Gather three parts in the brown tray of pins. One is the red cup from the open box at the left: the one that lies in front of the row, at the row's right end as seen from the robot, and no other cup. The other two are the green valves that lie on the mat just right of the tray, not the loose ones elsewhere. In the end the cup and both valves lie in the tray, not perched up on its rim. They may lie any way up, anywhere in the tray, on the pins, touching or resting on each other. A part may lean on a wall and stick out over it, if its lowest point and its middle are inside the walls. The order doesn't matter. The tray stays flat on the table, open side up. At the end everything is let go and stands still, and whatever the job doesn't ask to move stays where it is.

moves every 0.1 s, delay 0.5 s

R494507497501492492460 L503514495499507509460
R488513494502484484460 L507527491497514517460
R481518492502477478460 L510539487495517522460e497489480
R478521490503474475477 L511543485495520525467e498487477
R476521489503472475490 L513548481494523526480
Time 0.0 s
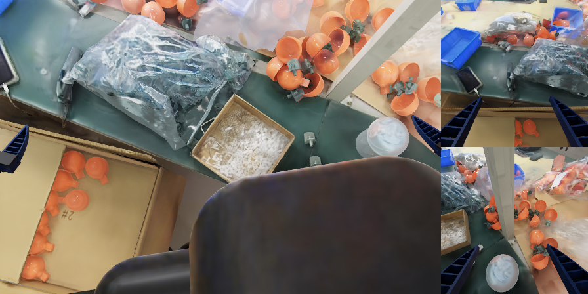C581 R600665297455559567584502554103e614620187 L395667288519557580597500477102e421650186

R476522489502471475500 L513548483494523527493
R476523489502470475500 L514548484494524526500
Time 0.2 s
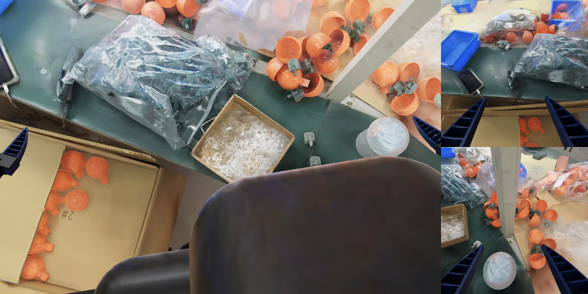C581 R599667296456562565580494560079e614620187 L396670287519560578595509470079e421649185

R474522488502469476500 L516547484494526525500
R474522488501468478500 L514547483493526523500
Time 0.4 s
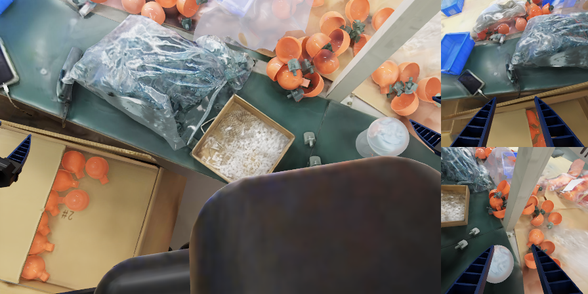C581 R596672294457568559565479573053e616619188 L397679285518566573587524457051e421648182

R474522489500467479500 L514548483492527522500
R475522489499466480500 L512547484492528522500
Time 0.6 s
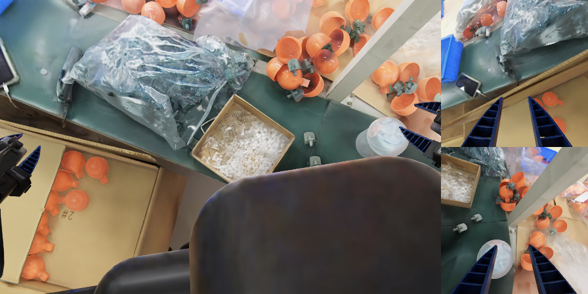C581 R592676292459575552544466583047e617618190 L399689281516573567571539442038e422647179

R474522488499465481500 L513546484492529521500
R475522489498465483500 L512544487491529519500
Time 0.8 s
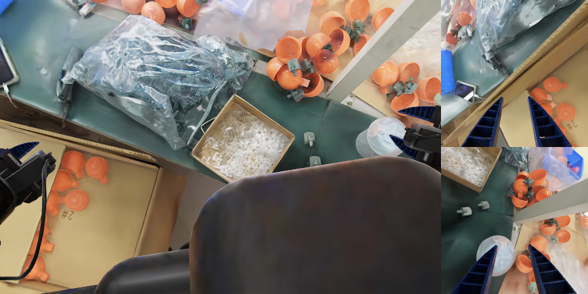C581 R588681290464582545517459589047e620616193 L402698278512578561550548428038e423646177

R474523488496464484500 L512542490490530518500
R476524490495463484500 L510539494490531518500
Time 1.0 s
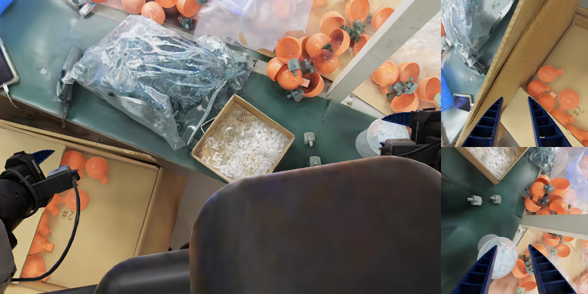C581 R584686288469587538489457590047e623615198 L404708274509583554526551418038e423646176

R476525491495463485500e496515563 L510537495490531517500
R476528495495464487500e488519559 L509534497490531515500
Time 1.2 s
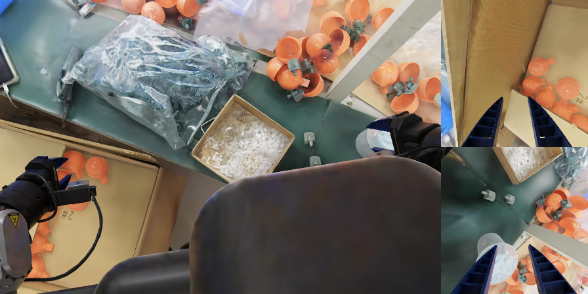C581 R579691285474592530460461583047e627615206 L406718271506588547499547412038e422646176

R476531494494464488500 L508532499489530513500
R478529497494470491500 L506527500490526512500
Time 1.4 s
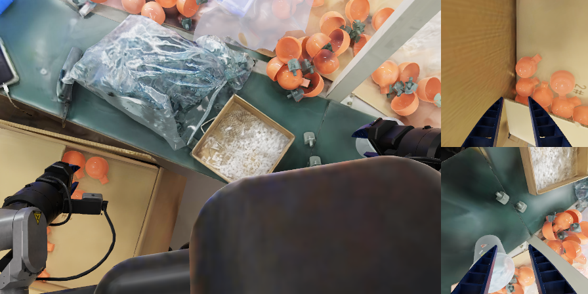C581 R575696283480595523436470571047e629616216 L408727268503592539473539412038e421646178

R479526498494475494500e478516538 L505523501492522510500
R489515500497487497500e489504525 L503512501496512505500
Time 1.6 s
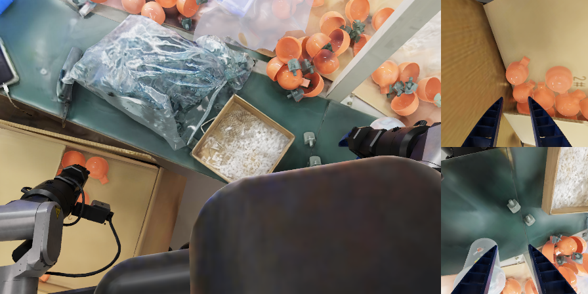C581 R570701280486598514416481551047e628619228 L410735267498595532449527418038e419647183

R497504501499496499500 L502503502499503501500
hold
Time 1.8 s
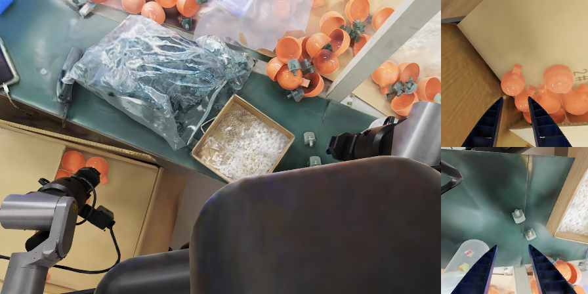C581 R566707278493600507404492527047e625624239 L412743266495597525429514431038e418648188

hold
hold
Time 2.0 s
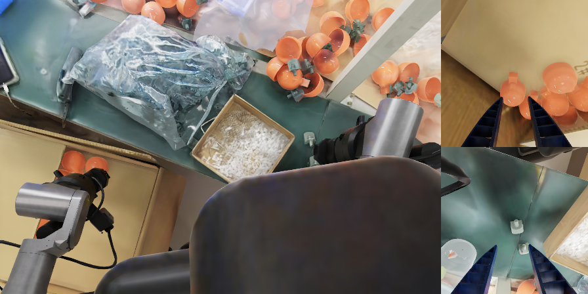C581 R562713277498600502400498507047e620629246 L413748266490598519417503444038e417649193

hold
hold
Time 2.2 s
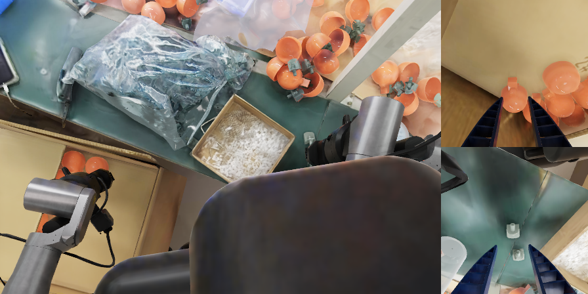C581 R560716278500600500400500500047e618630251 L413750266489598517414499449038e417650195

hold
R500515498500498500500 L501514503502499497500
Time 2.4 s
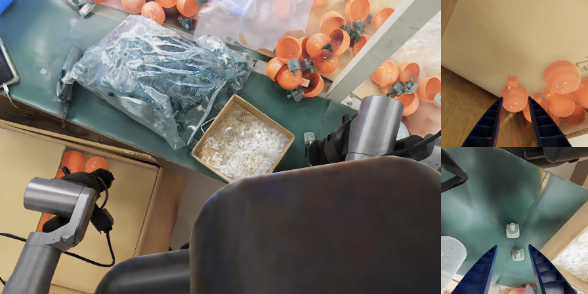C581 R560716278500600500400500499047e618630251 L413750266489598517414499449038e417650196

R500530496500497500500 L501528506504498494500
R500531494 L500529505502498495500
R500526496e496503504 L499524505
R500520498e497499507 L500517506
R502514500 L501512504
R501507501500499500460 L500506503501500500463
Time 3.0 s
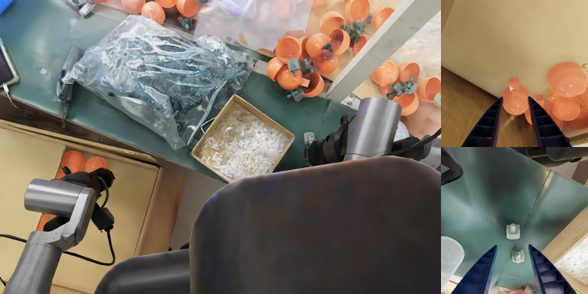C581 R560719278500600501400500497047e617631250 L413754267492598520414503449038e418651197

R499502500500499500460 L501502501501500500463
R498500500500500500468 L500500500500500500479
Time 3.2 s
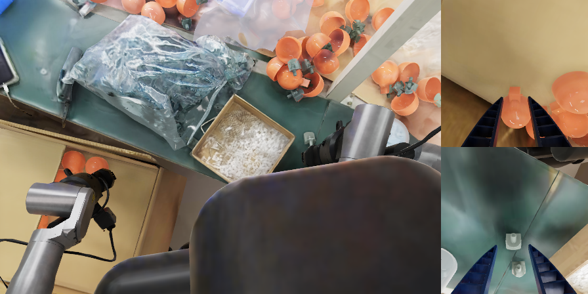C581 R560724277500600500400500496047e616633249 L413759267494598520415506448038e419652199

R498500500500500500476 L500500499500500500483
R499500500501500500476 L500500499500500500483
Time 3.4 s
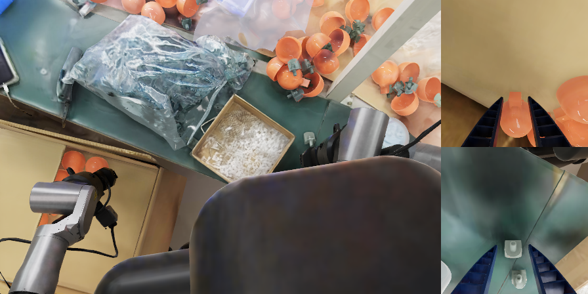C581 R560729276500600500400500497047e616633251 L413763269494598521415506448038e420654202

R499500500501500500476 L500500500500500500483
R499483499 L500483492
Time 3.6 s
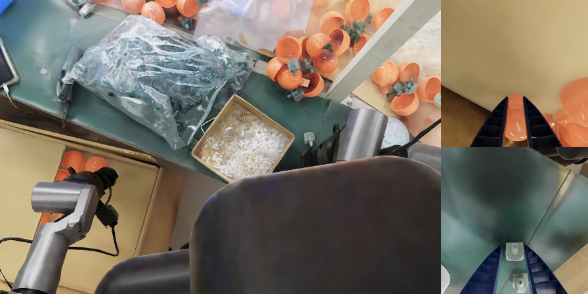C581 R561731277500600500400500496029e616633251 L413764269494598521415506448020e421654203

R499465500 L499466483
R499454505 L495457477
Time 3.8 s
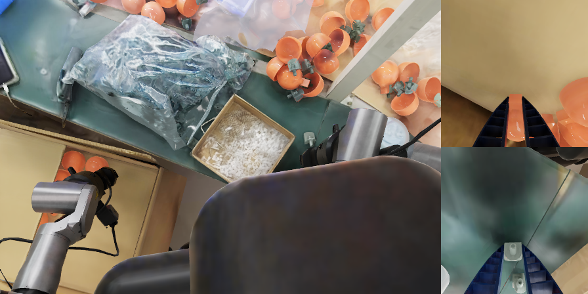C581 R561731276500600500400500496025e615633251 L413764269494598521415506448018e421654203

R499451505e512468518 L496454476
R500471505e508477514 L497473486
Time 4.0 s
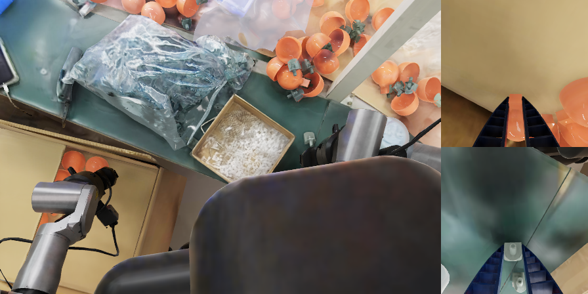C581 R561731277501600501400501496025e615633251 L413764269494598521415506448018e421654202

R501491505 L498493495
hold
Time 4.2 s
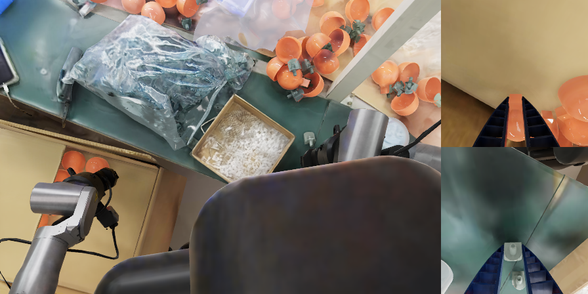C581 R560728275501600499400501496025e616632251 L414761268495598521415507449018e420653201

hold
hold
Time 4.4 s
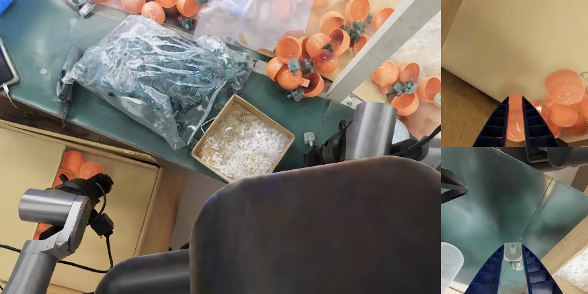C581 R560717275500600499400500497025e619627254 L413750263495598521415506449018e416648192

R483499510500503500490 L501481497500509500490
R466498519500505500490 L503463495500519500490
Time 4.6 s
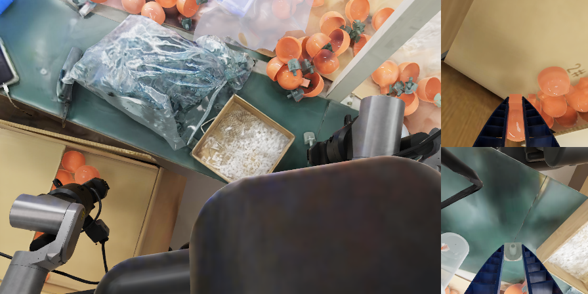C581 R560712277500600500400500496025e620623256 L413746260494598521414506449018e414645188

R449497528501506502490 L503450492500526500490
R443497531501508501490e452508548 L504444490500530500490
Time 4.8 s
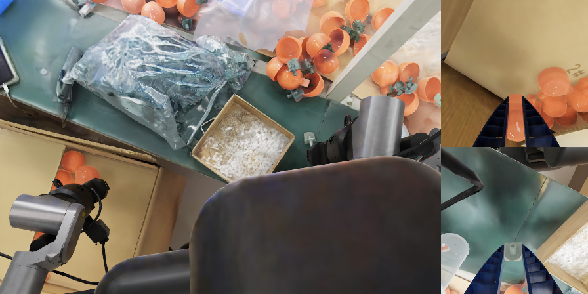C581 R560712276500600500400500496025e619623257 L413746260494598521414506449018e413645187

R439496533501508501490e445497553 L504441490500532501490
R439495536501506500490 L505440490500532501490
R442502534501507500490 L512442493500532501490
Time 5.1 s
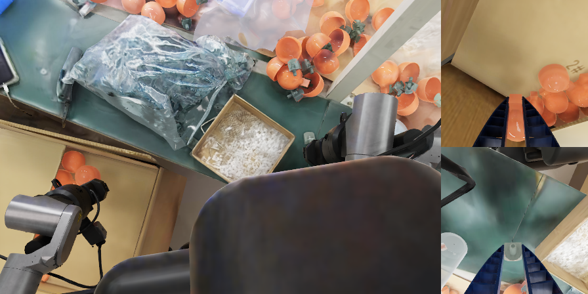C581 R556712279501600500400501499025e616626259 L414741260497598522410507457018e410641186

R445509531501508500490e442499524 L519445496500532501490
R467521518500505500490e462497515 L533457504500527500490
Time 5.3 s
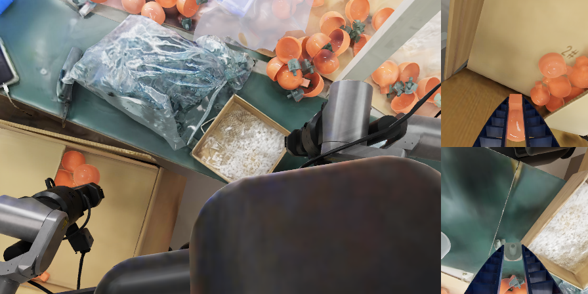C581 R546711283500600499400500505025e607630266 L415730258502598522403507476018e403631185

R488530510 L543469510500522500490
R501528502 L553481517501517500490
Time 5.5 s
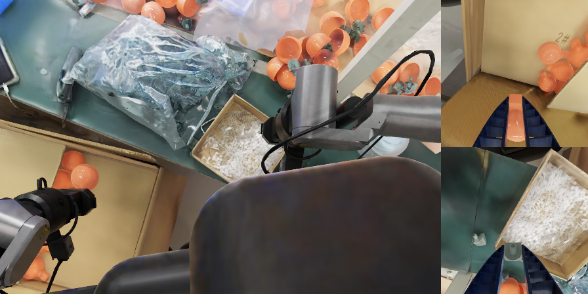C581 R533711290500600499401500511025e596630276 L417717256507598521400507500018e396618186

R501520498 L557490522501513500490
R500510499500500500522e496492507 L564495526502511499490
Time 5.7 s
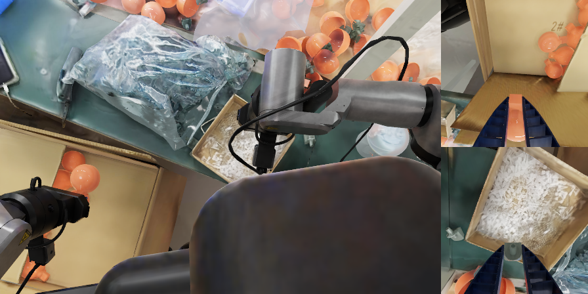C581 R521712296499600500401499517025e584631281 L420705255512598519403507524018e391605189

R500504499500500500522e497486510 L564496527502510499490
R502482504501499499517 L565499524502509498490e526543561
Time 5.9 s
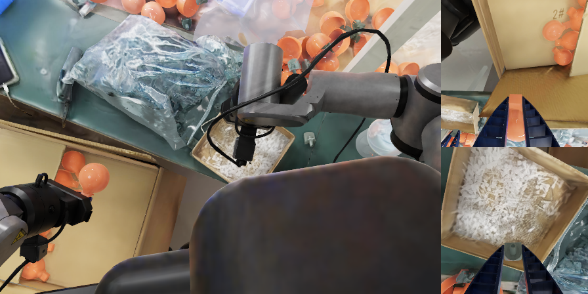C581 R515716299499600500402499519025e577631283 L428697256515598515409507541018e389599194

R502464502 L563502522501508499490e531531563
R518466500501496502495 L561508516500506500490
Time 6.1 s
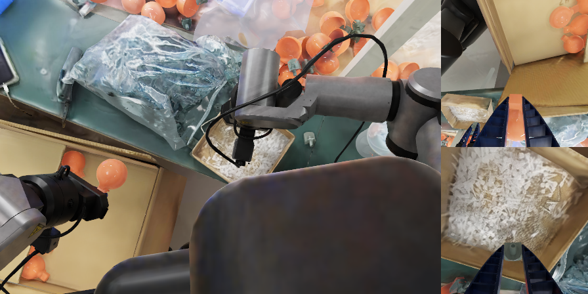C581 R515721300499600500402499519025e576632283 L435695258515598513413507548018e389603198

R538477496501493503495e545470502 L562511513501504500490
R556494491500491502500e555471493 L561516507e541514548
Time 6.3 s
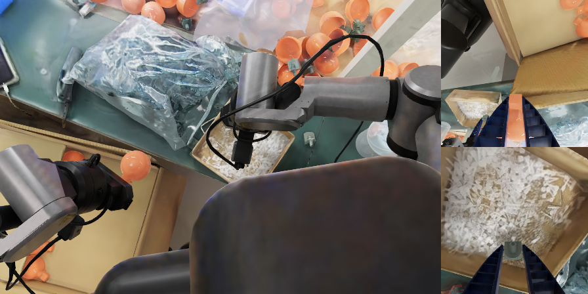C581 R514723299499600499402499519036e575631284 L450694264516598512417507556018e392620210

R561503491501489502500 L560518505
R563508488500490501500 L558519503
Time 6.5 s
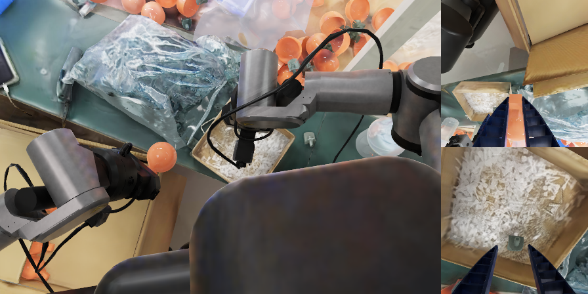C581 R516719299500600499402500519046e576627286 L463694269518598512420507560018e398629222

R561508487500491501500 L557519503
R552507490500493502500 L549517503e542502525
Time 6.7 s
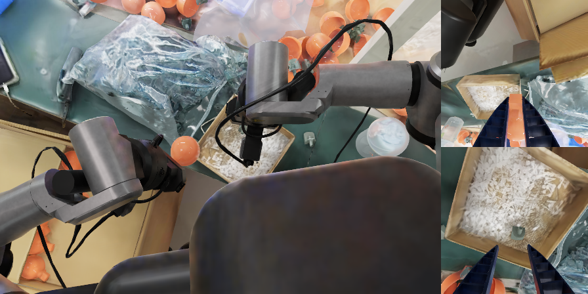C581 R517713299498600500401498516044e580624287 L473696272518598512422507562018e404635231

R545506490500494501500 L542514502e535495524
R525504494 L521507503
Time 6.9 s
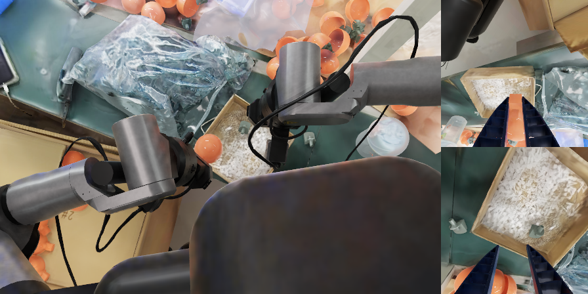C581 R531711297496600500400496507041e594617285 L488700274518598512422507563018e415639242

R509502497 L506501501
hold
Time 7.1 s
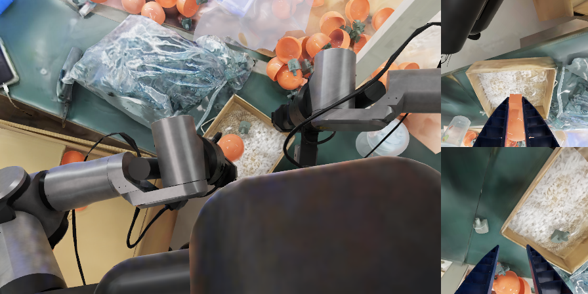C581 R544713296494600500400494499041e605613280 L500704275518598512423507563018e425642248

hold
hold
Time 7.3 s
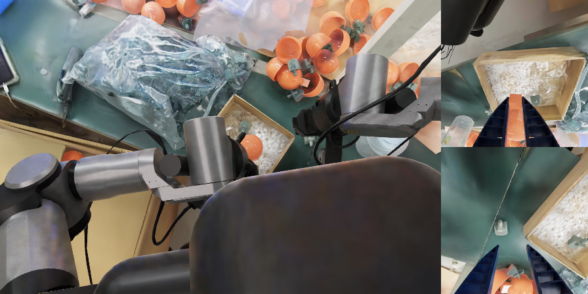C581 R554714294493600500400493493041e612609275 L510707275519598511423507563018e433643253

R498515499500501501500 L498515499
R497529498499503501500 L496529497501501500490
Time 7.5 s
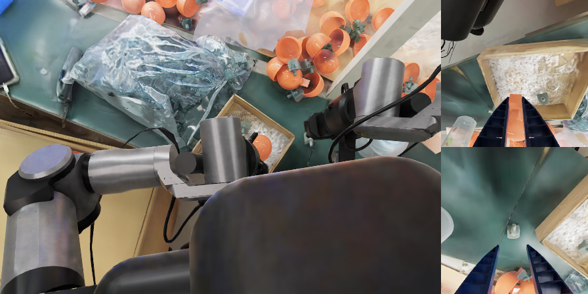C581 R558715293493600500401493492041e615607273 L514708276519598512423507564018e437643256

R499532496498503500500 L497531496e499499500
R499527498 L500527499e503496506
R499520498 L501518504
R500515498 L502513502
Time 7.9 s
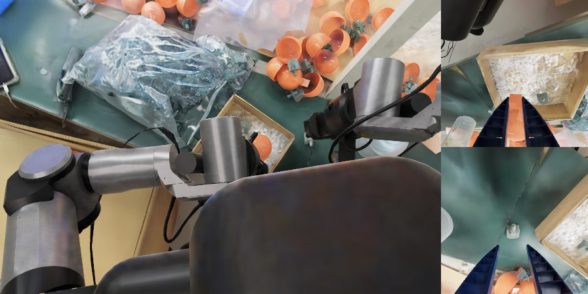C581 R558716293493600500401493492041e615608273 L514709276519598512423507564018e436643255

R500508500500500500460 L502507501500501500519
R500503500500500500460 L501503499499500500519e502498503
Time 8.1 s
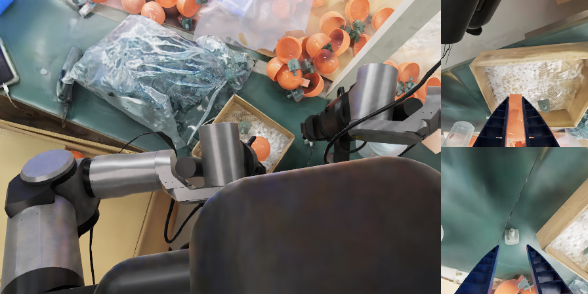C581 R557720293492600500401492494041e614611273 L514714276519597513424506564018e436644254

R500501500500500500475 L501501498499500500515
R500501499500500500476
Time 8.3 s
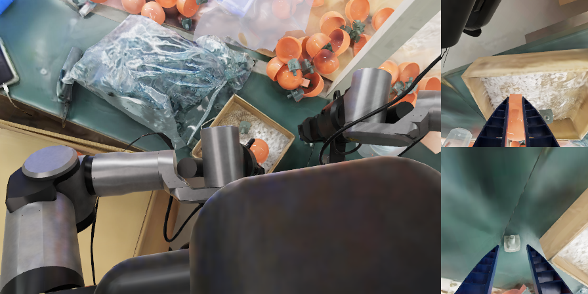C581 R557727293492600500400492495041e612615273 L514720275518598512424506564018e437643255

R500501499500500500476
R500500499500500500476
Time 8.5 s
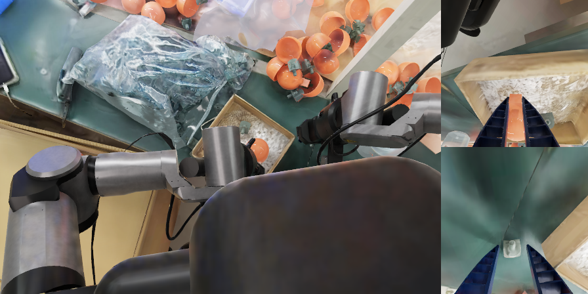C581 R557729293492600499400492495034e611616273 L514722276518598513424506564019e437643255

hold
R502483500 L500479500
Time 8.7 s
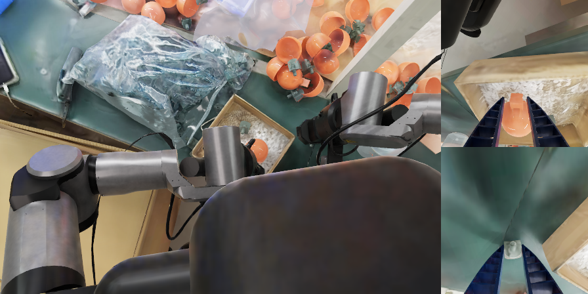C581 R557730293492600500400492495025e611617273 L514723276518598512424506564035e437643255

R503466500 L500459500
R502454504e515475495 L483451506501500499535
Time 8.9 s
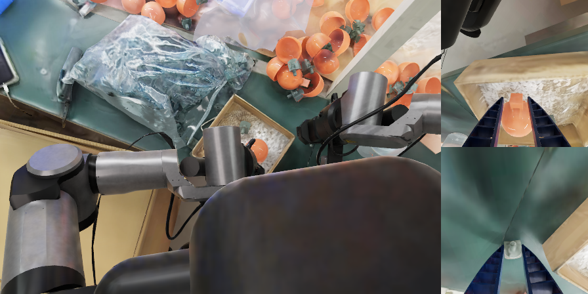C581 R557730293492600500400492495025e611616273 L514723276518598512424506564036e437643256

R502451504e515474493 L464452507501500500535e462459514
R501470503 L445466510501499501521e447453505
R500490504 L436477511
L431483509
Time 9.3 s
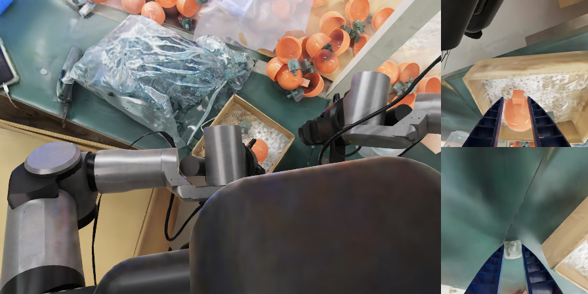C581 R558726292492600499400492495025e612614273 L514718275518598511424507565036e436641257

L433483509
L440485507
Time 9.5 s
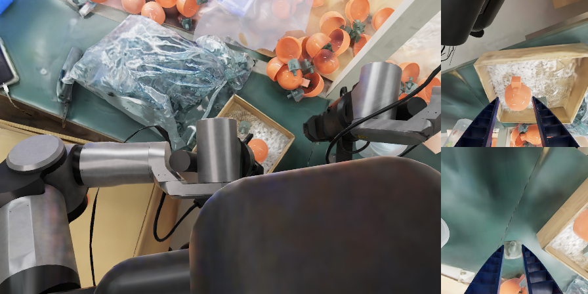C581 R558716292493600499400492495025e615609272 L509708275519598510424508565058e431635259

L446487506
L470493503
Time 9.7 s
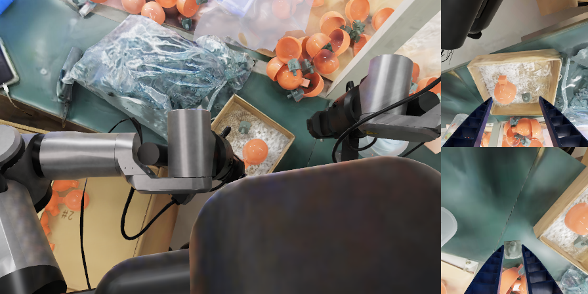C581 R558711292492600499400492495025e617606271 L498701277518598511424507565070e420626259

L490498502
hold
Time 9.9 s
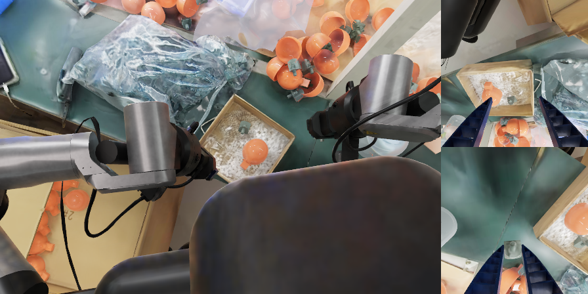C581 R558711292492600499400492495025e617606271 L484698278518598511425507565070e409618253

hold
hold
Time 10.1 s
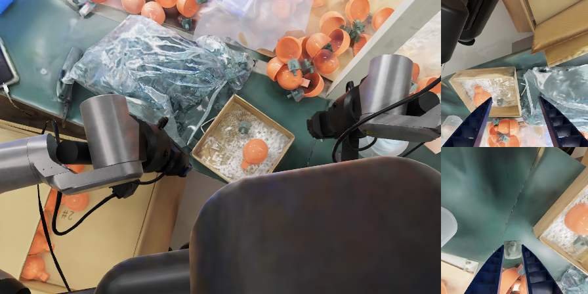C581 R558711292492600499400492495025e617606271 L472695280518598511424507565070e401612246

R482500497500502500490
R464499495500504500490
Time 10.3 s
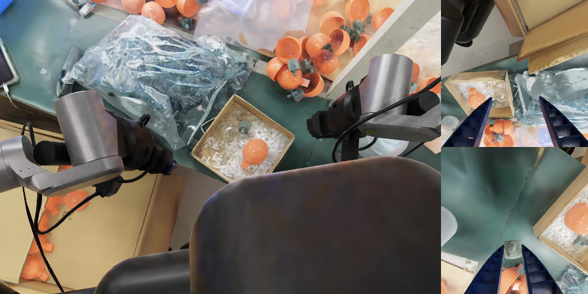C581 R558711293492600499400492495025e617606271 L467694280518598512424506564070e398608243

R446498492500504501490
R440498492500505500490
R435497491500505501490
R435497492501506501490
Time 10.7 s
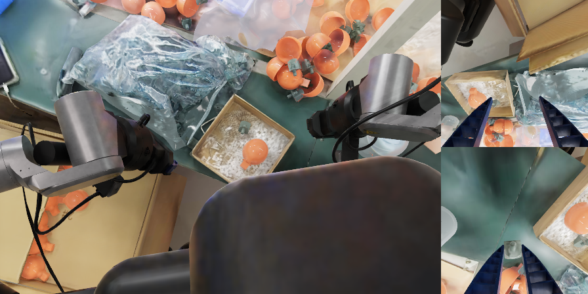C581 R558711292493600500400493496025e616607272 L467694280518598512424506564070e398608243

R435498491501506501490
R434498491500506500490
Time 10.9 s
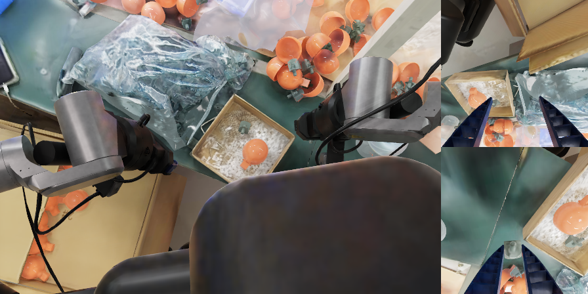C581 R549711291493600500400493500025e611611275 L467694280518598512424506564070e398608243

R441507492500506500490e440510512
R446515493500505501490e445506507
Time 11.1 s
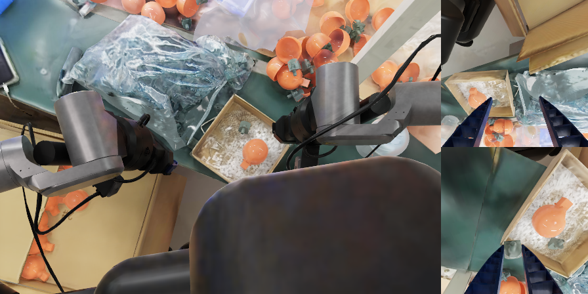C581 R537711289494600500400494505025e602617280 L467694280518598512424506564070e398608243

R472525496
R490530498
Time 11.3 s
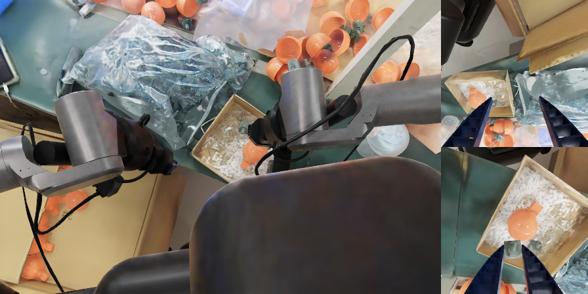C581 R524710287493600501401493510025e591623283 L467694280518598512424506564070e398608243

R502526498
R502519497e493498502
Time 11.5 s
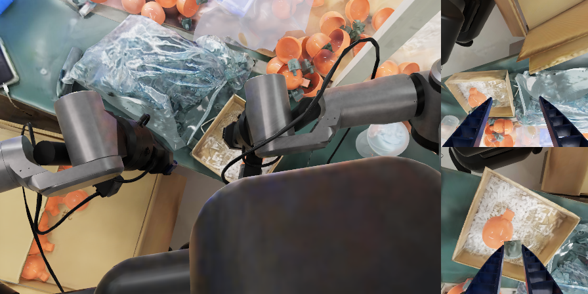C581 R511710285493600501401493516025e579626286 L467694280518598512424506564070e398608243

R500510499e494494504
R501503501
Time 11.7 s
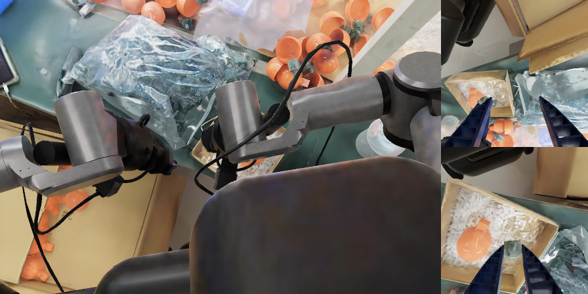C581 R502714283492600501402492518025e570628286 L467694280518598512424506564070e398608243

hold
hold
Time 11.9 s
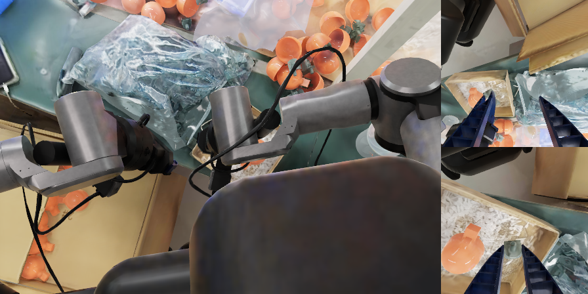C581 R500720284493600502402493518025e567630285 L467694280518598512424506564070e398608243

hold
R500501499500500500516
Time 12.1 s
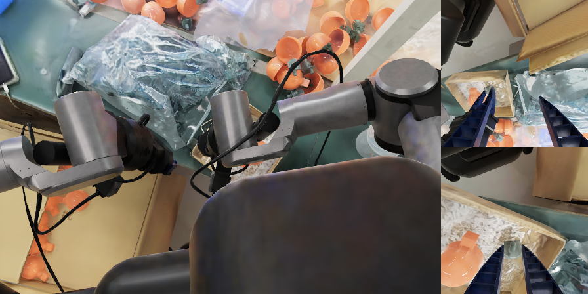C581 R500723283493600501402493519025e567629285 L467694280518598512424506564070e398608243

R500501500500500500516
R500500500500500500512
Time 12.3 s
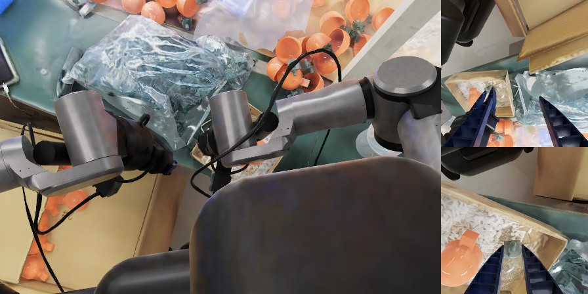C581 R501723283493600501402493519025e566629286 L467694280518598512424506564070e398608243

hold
hold
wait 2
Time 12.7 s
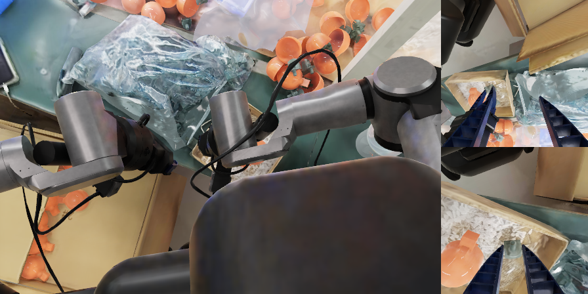C581 R501723283493600501402493519033e566629286 L467694280518598512424506564070e398608243

R501482500
R501464500
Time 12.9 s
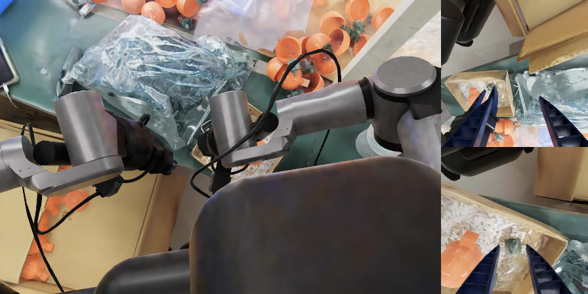C581 R501723283493600501402493519039e566629286 L467694280518598512424506564070e398608243

R512455505501500500531
R527455506501500500531e525461516
R545471508500500499518e540461510
R558485511501499498500
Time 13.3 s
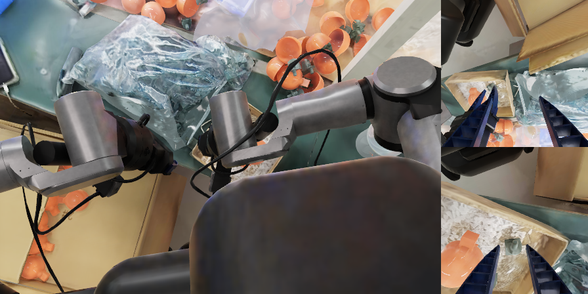C581 R501722283494600501402493519039e566628286 L467694280518598512424506564070e398608243

R565493509500500497500
R564494507499501497500
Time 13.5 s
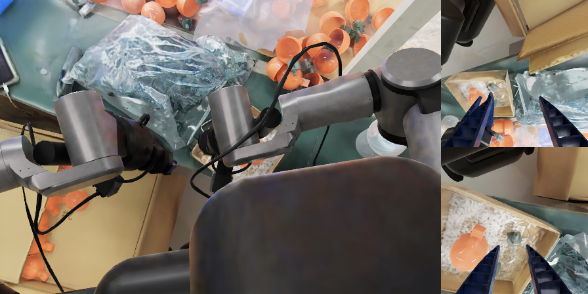C581 R502714283494600501402494519046e568624288 L467694280518598512424506564070e398608243

R563494506499501497500
R563494506
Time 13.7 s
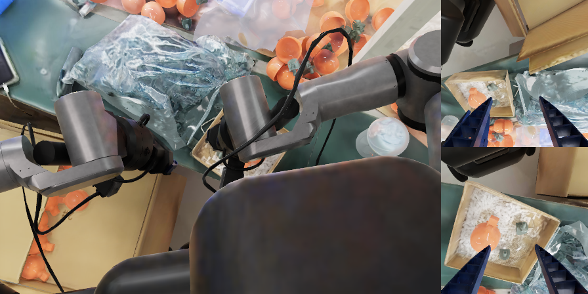C581 R509706284494600501402494519069e575617291 L467694280518598512424506564070e398608243

R556495506499501498500
R551496505499502497500
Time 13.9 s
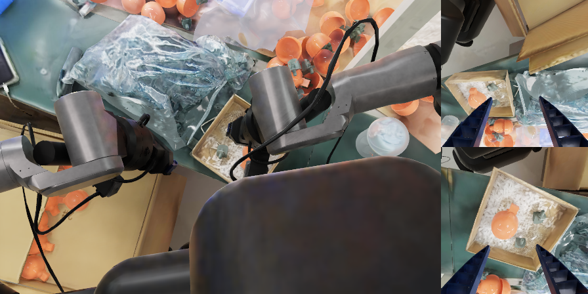C581 R521703286496600501402495518070e585611291 L467694280518598512424506564070e398608243

R527498503
R509500500
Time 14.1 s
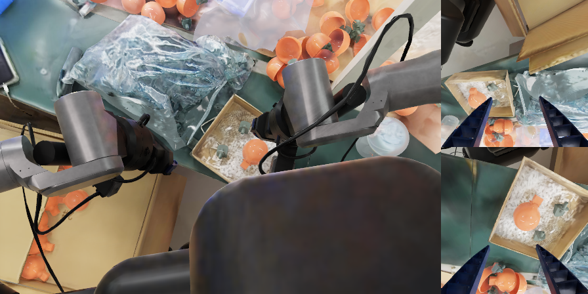C581 R534702288498600501402497518070e596606287 L467694280518598512424506564070e398608243

hold
hold
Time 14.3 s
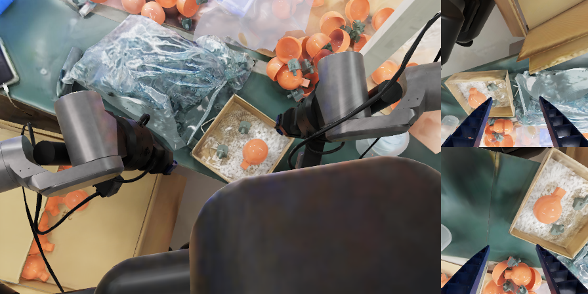C581 R546701290499600501402499518070e605601283 L467694280518598512424506564070e398608243

hold
hold
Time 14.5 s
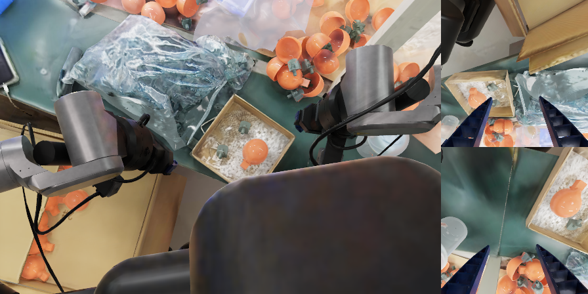C581 R555700291501600500402500518070e611598279 L467694280518598512424506564070e398608243

hold
hold
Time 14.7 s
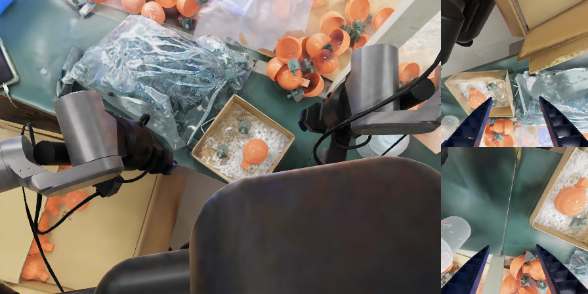C581 R556700292501600500402501519070e612597279 L467694280518598512424506564070e398608243

hold
hold
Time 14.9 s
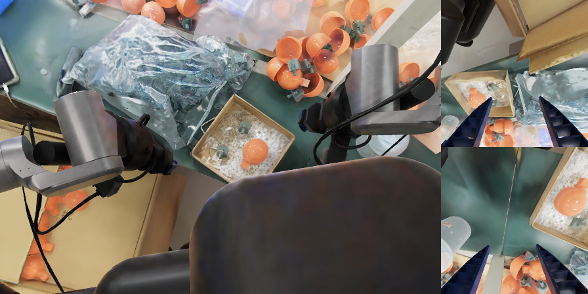C581 R556700291501600500402501519070e612597279 L467694280518598512424506564070e398608243

hold
hold
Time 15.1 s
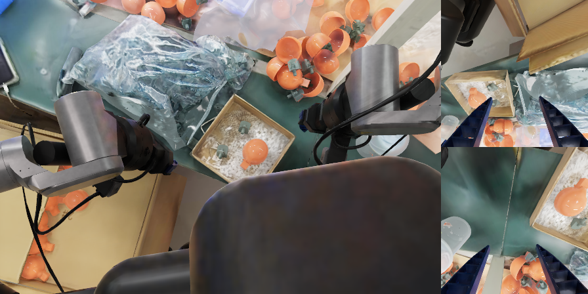C581 R556700291501600500402501519070e612597278 L467694280518598512424506564070e398608243

hold
hold
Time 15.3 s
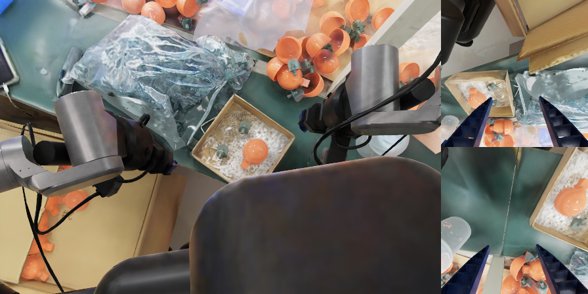C581 R556700291501600500402501519070e612597278 L467694280518598512424506564070e398608243

hold
hold
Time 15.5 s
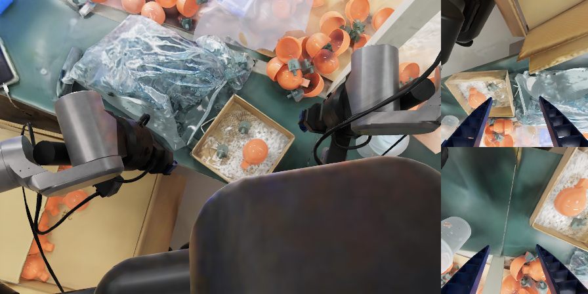C581 R556700291501600500402501519070e612597278 L467694280518598512424506564070e398608243

hold
hold
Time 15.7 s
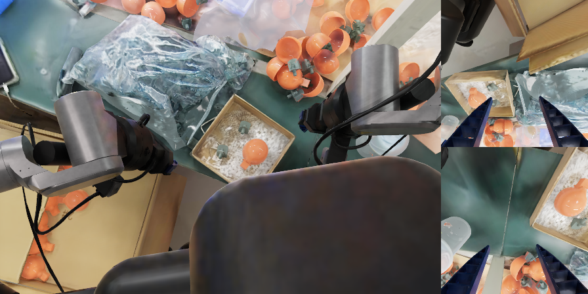C581 R556700291501600500402501519070e612597278 L467694280518598512424506564070e398608243

done
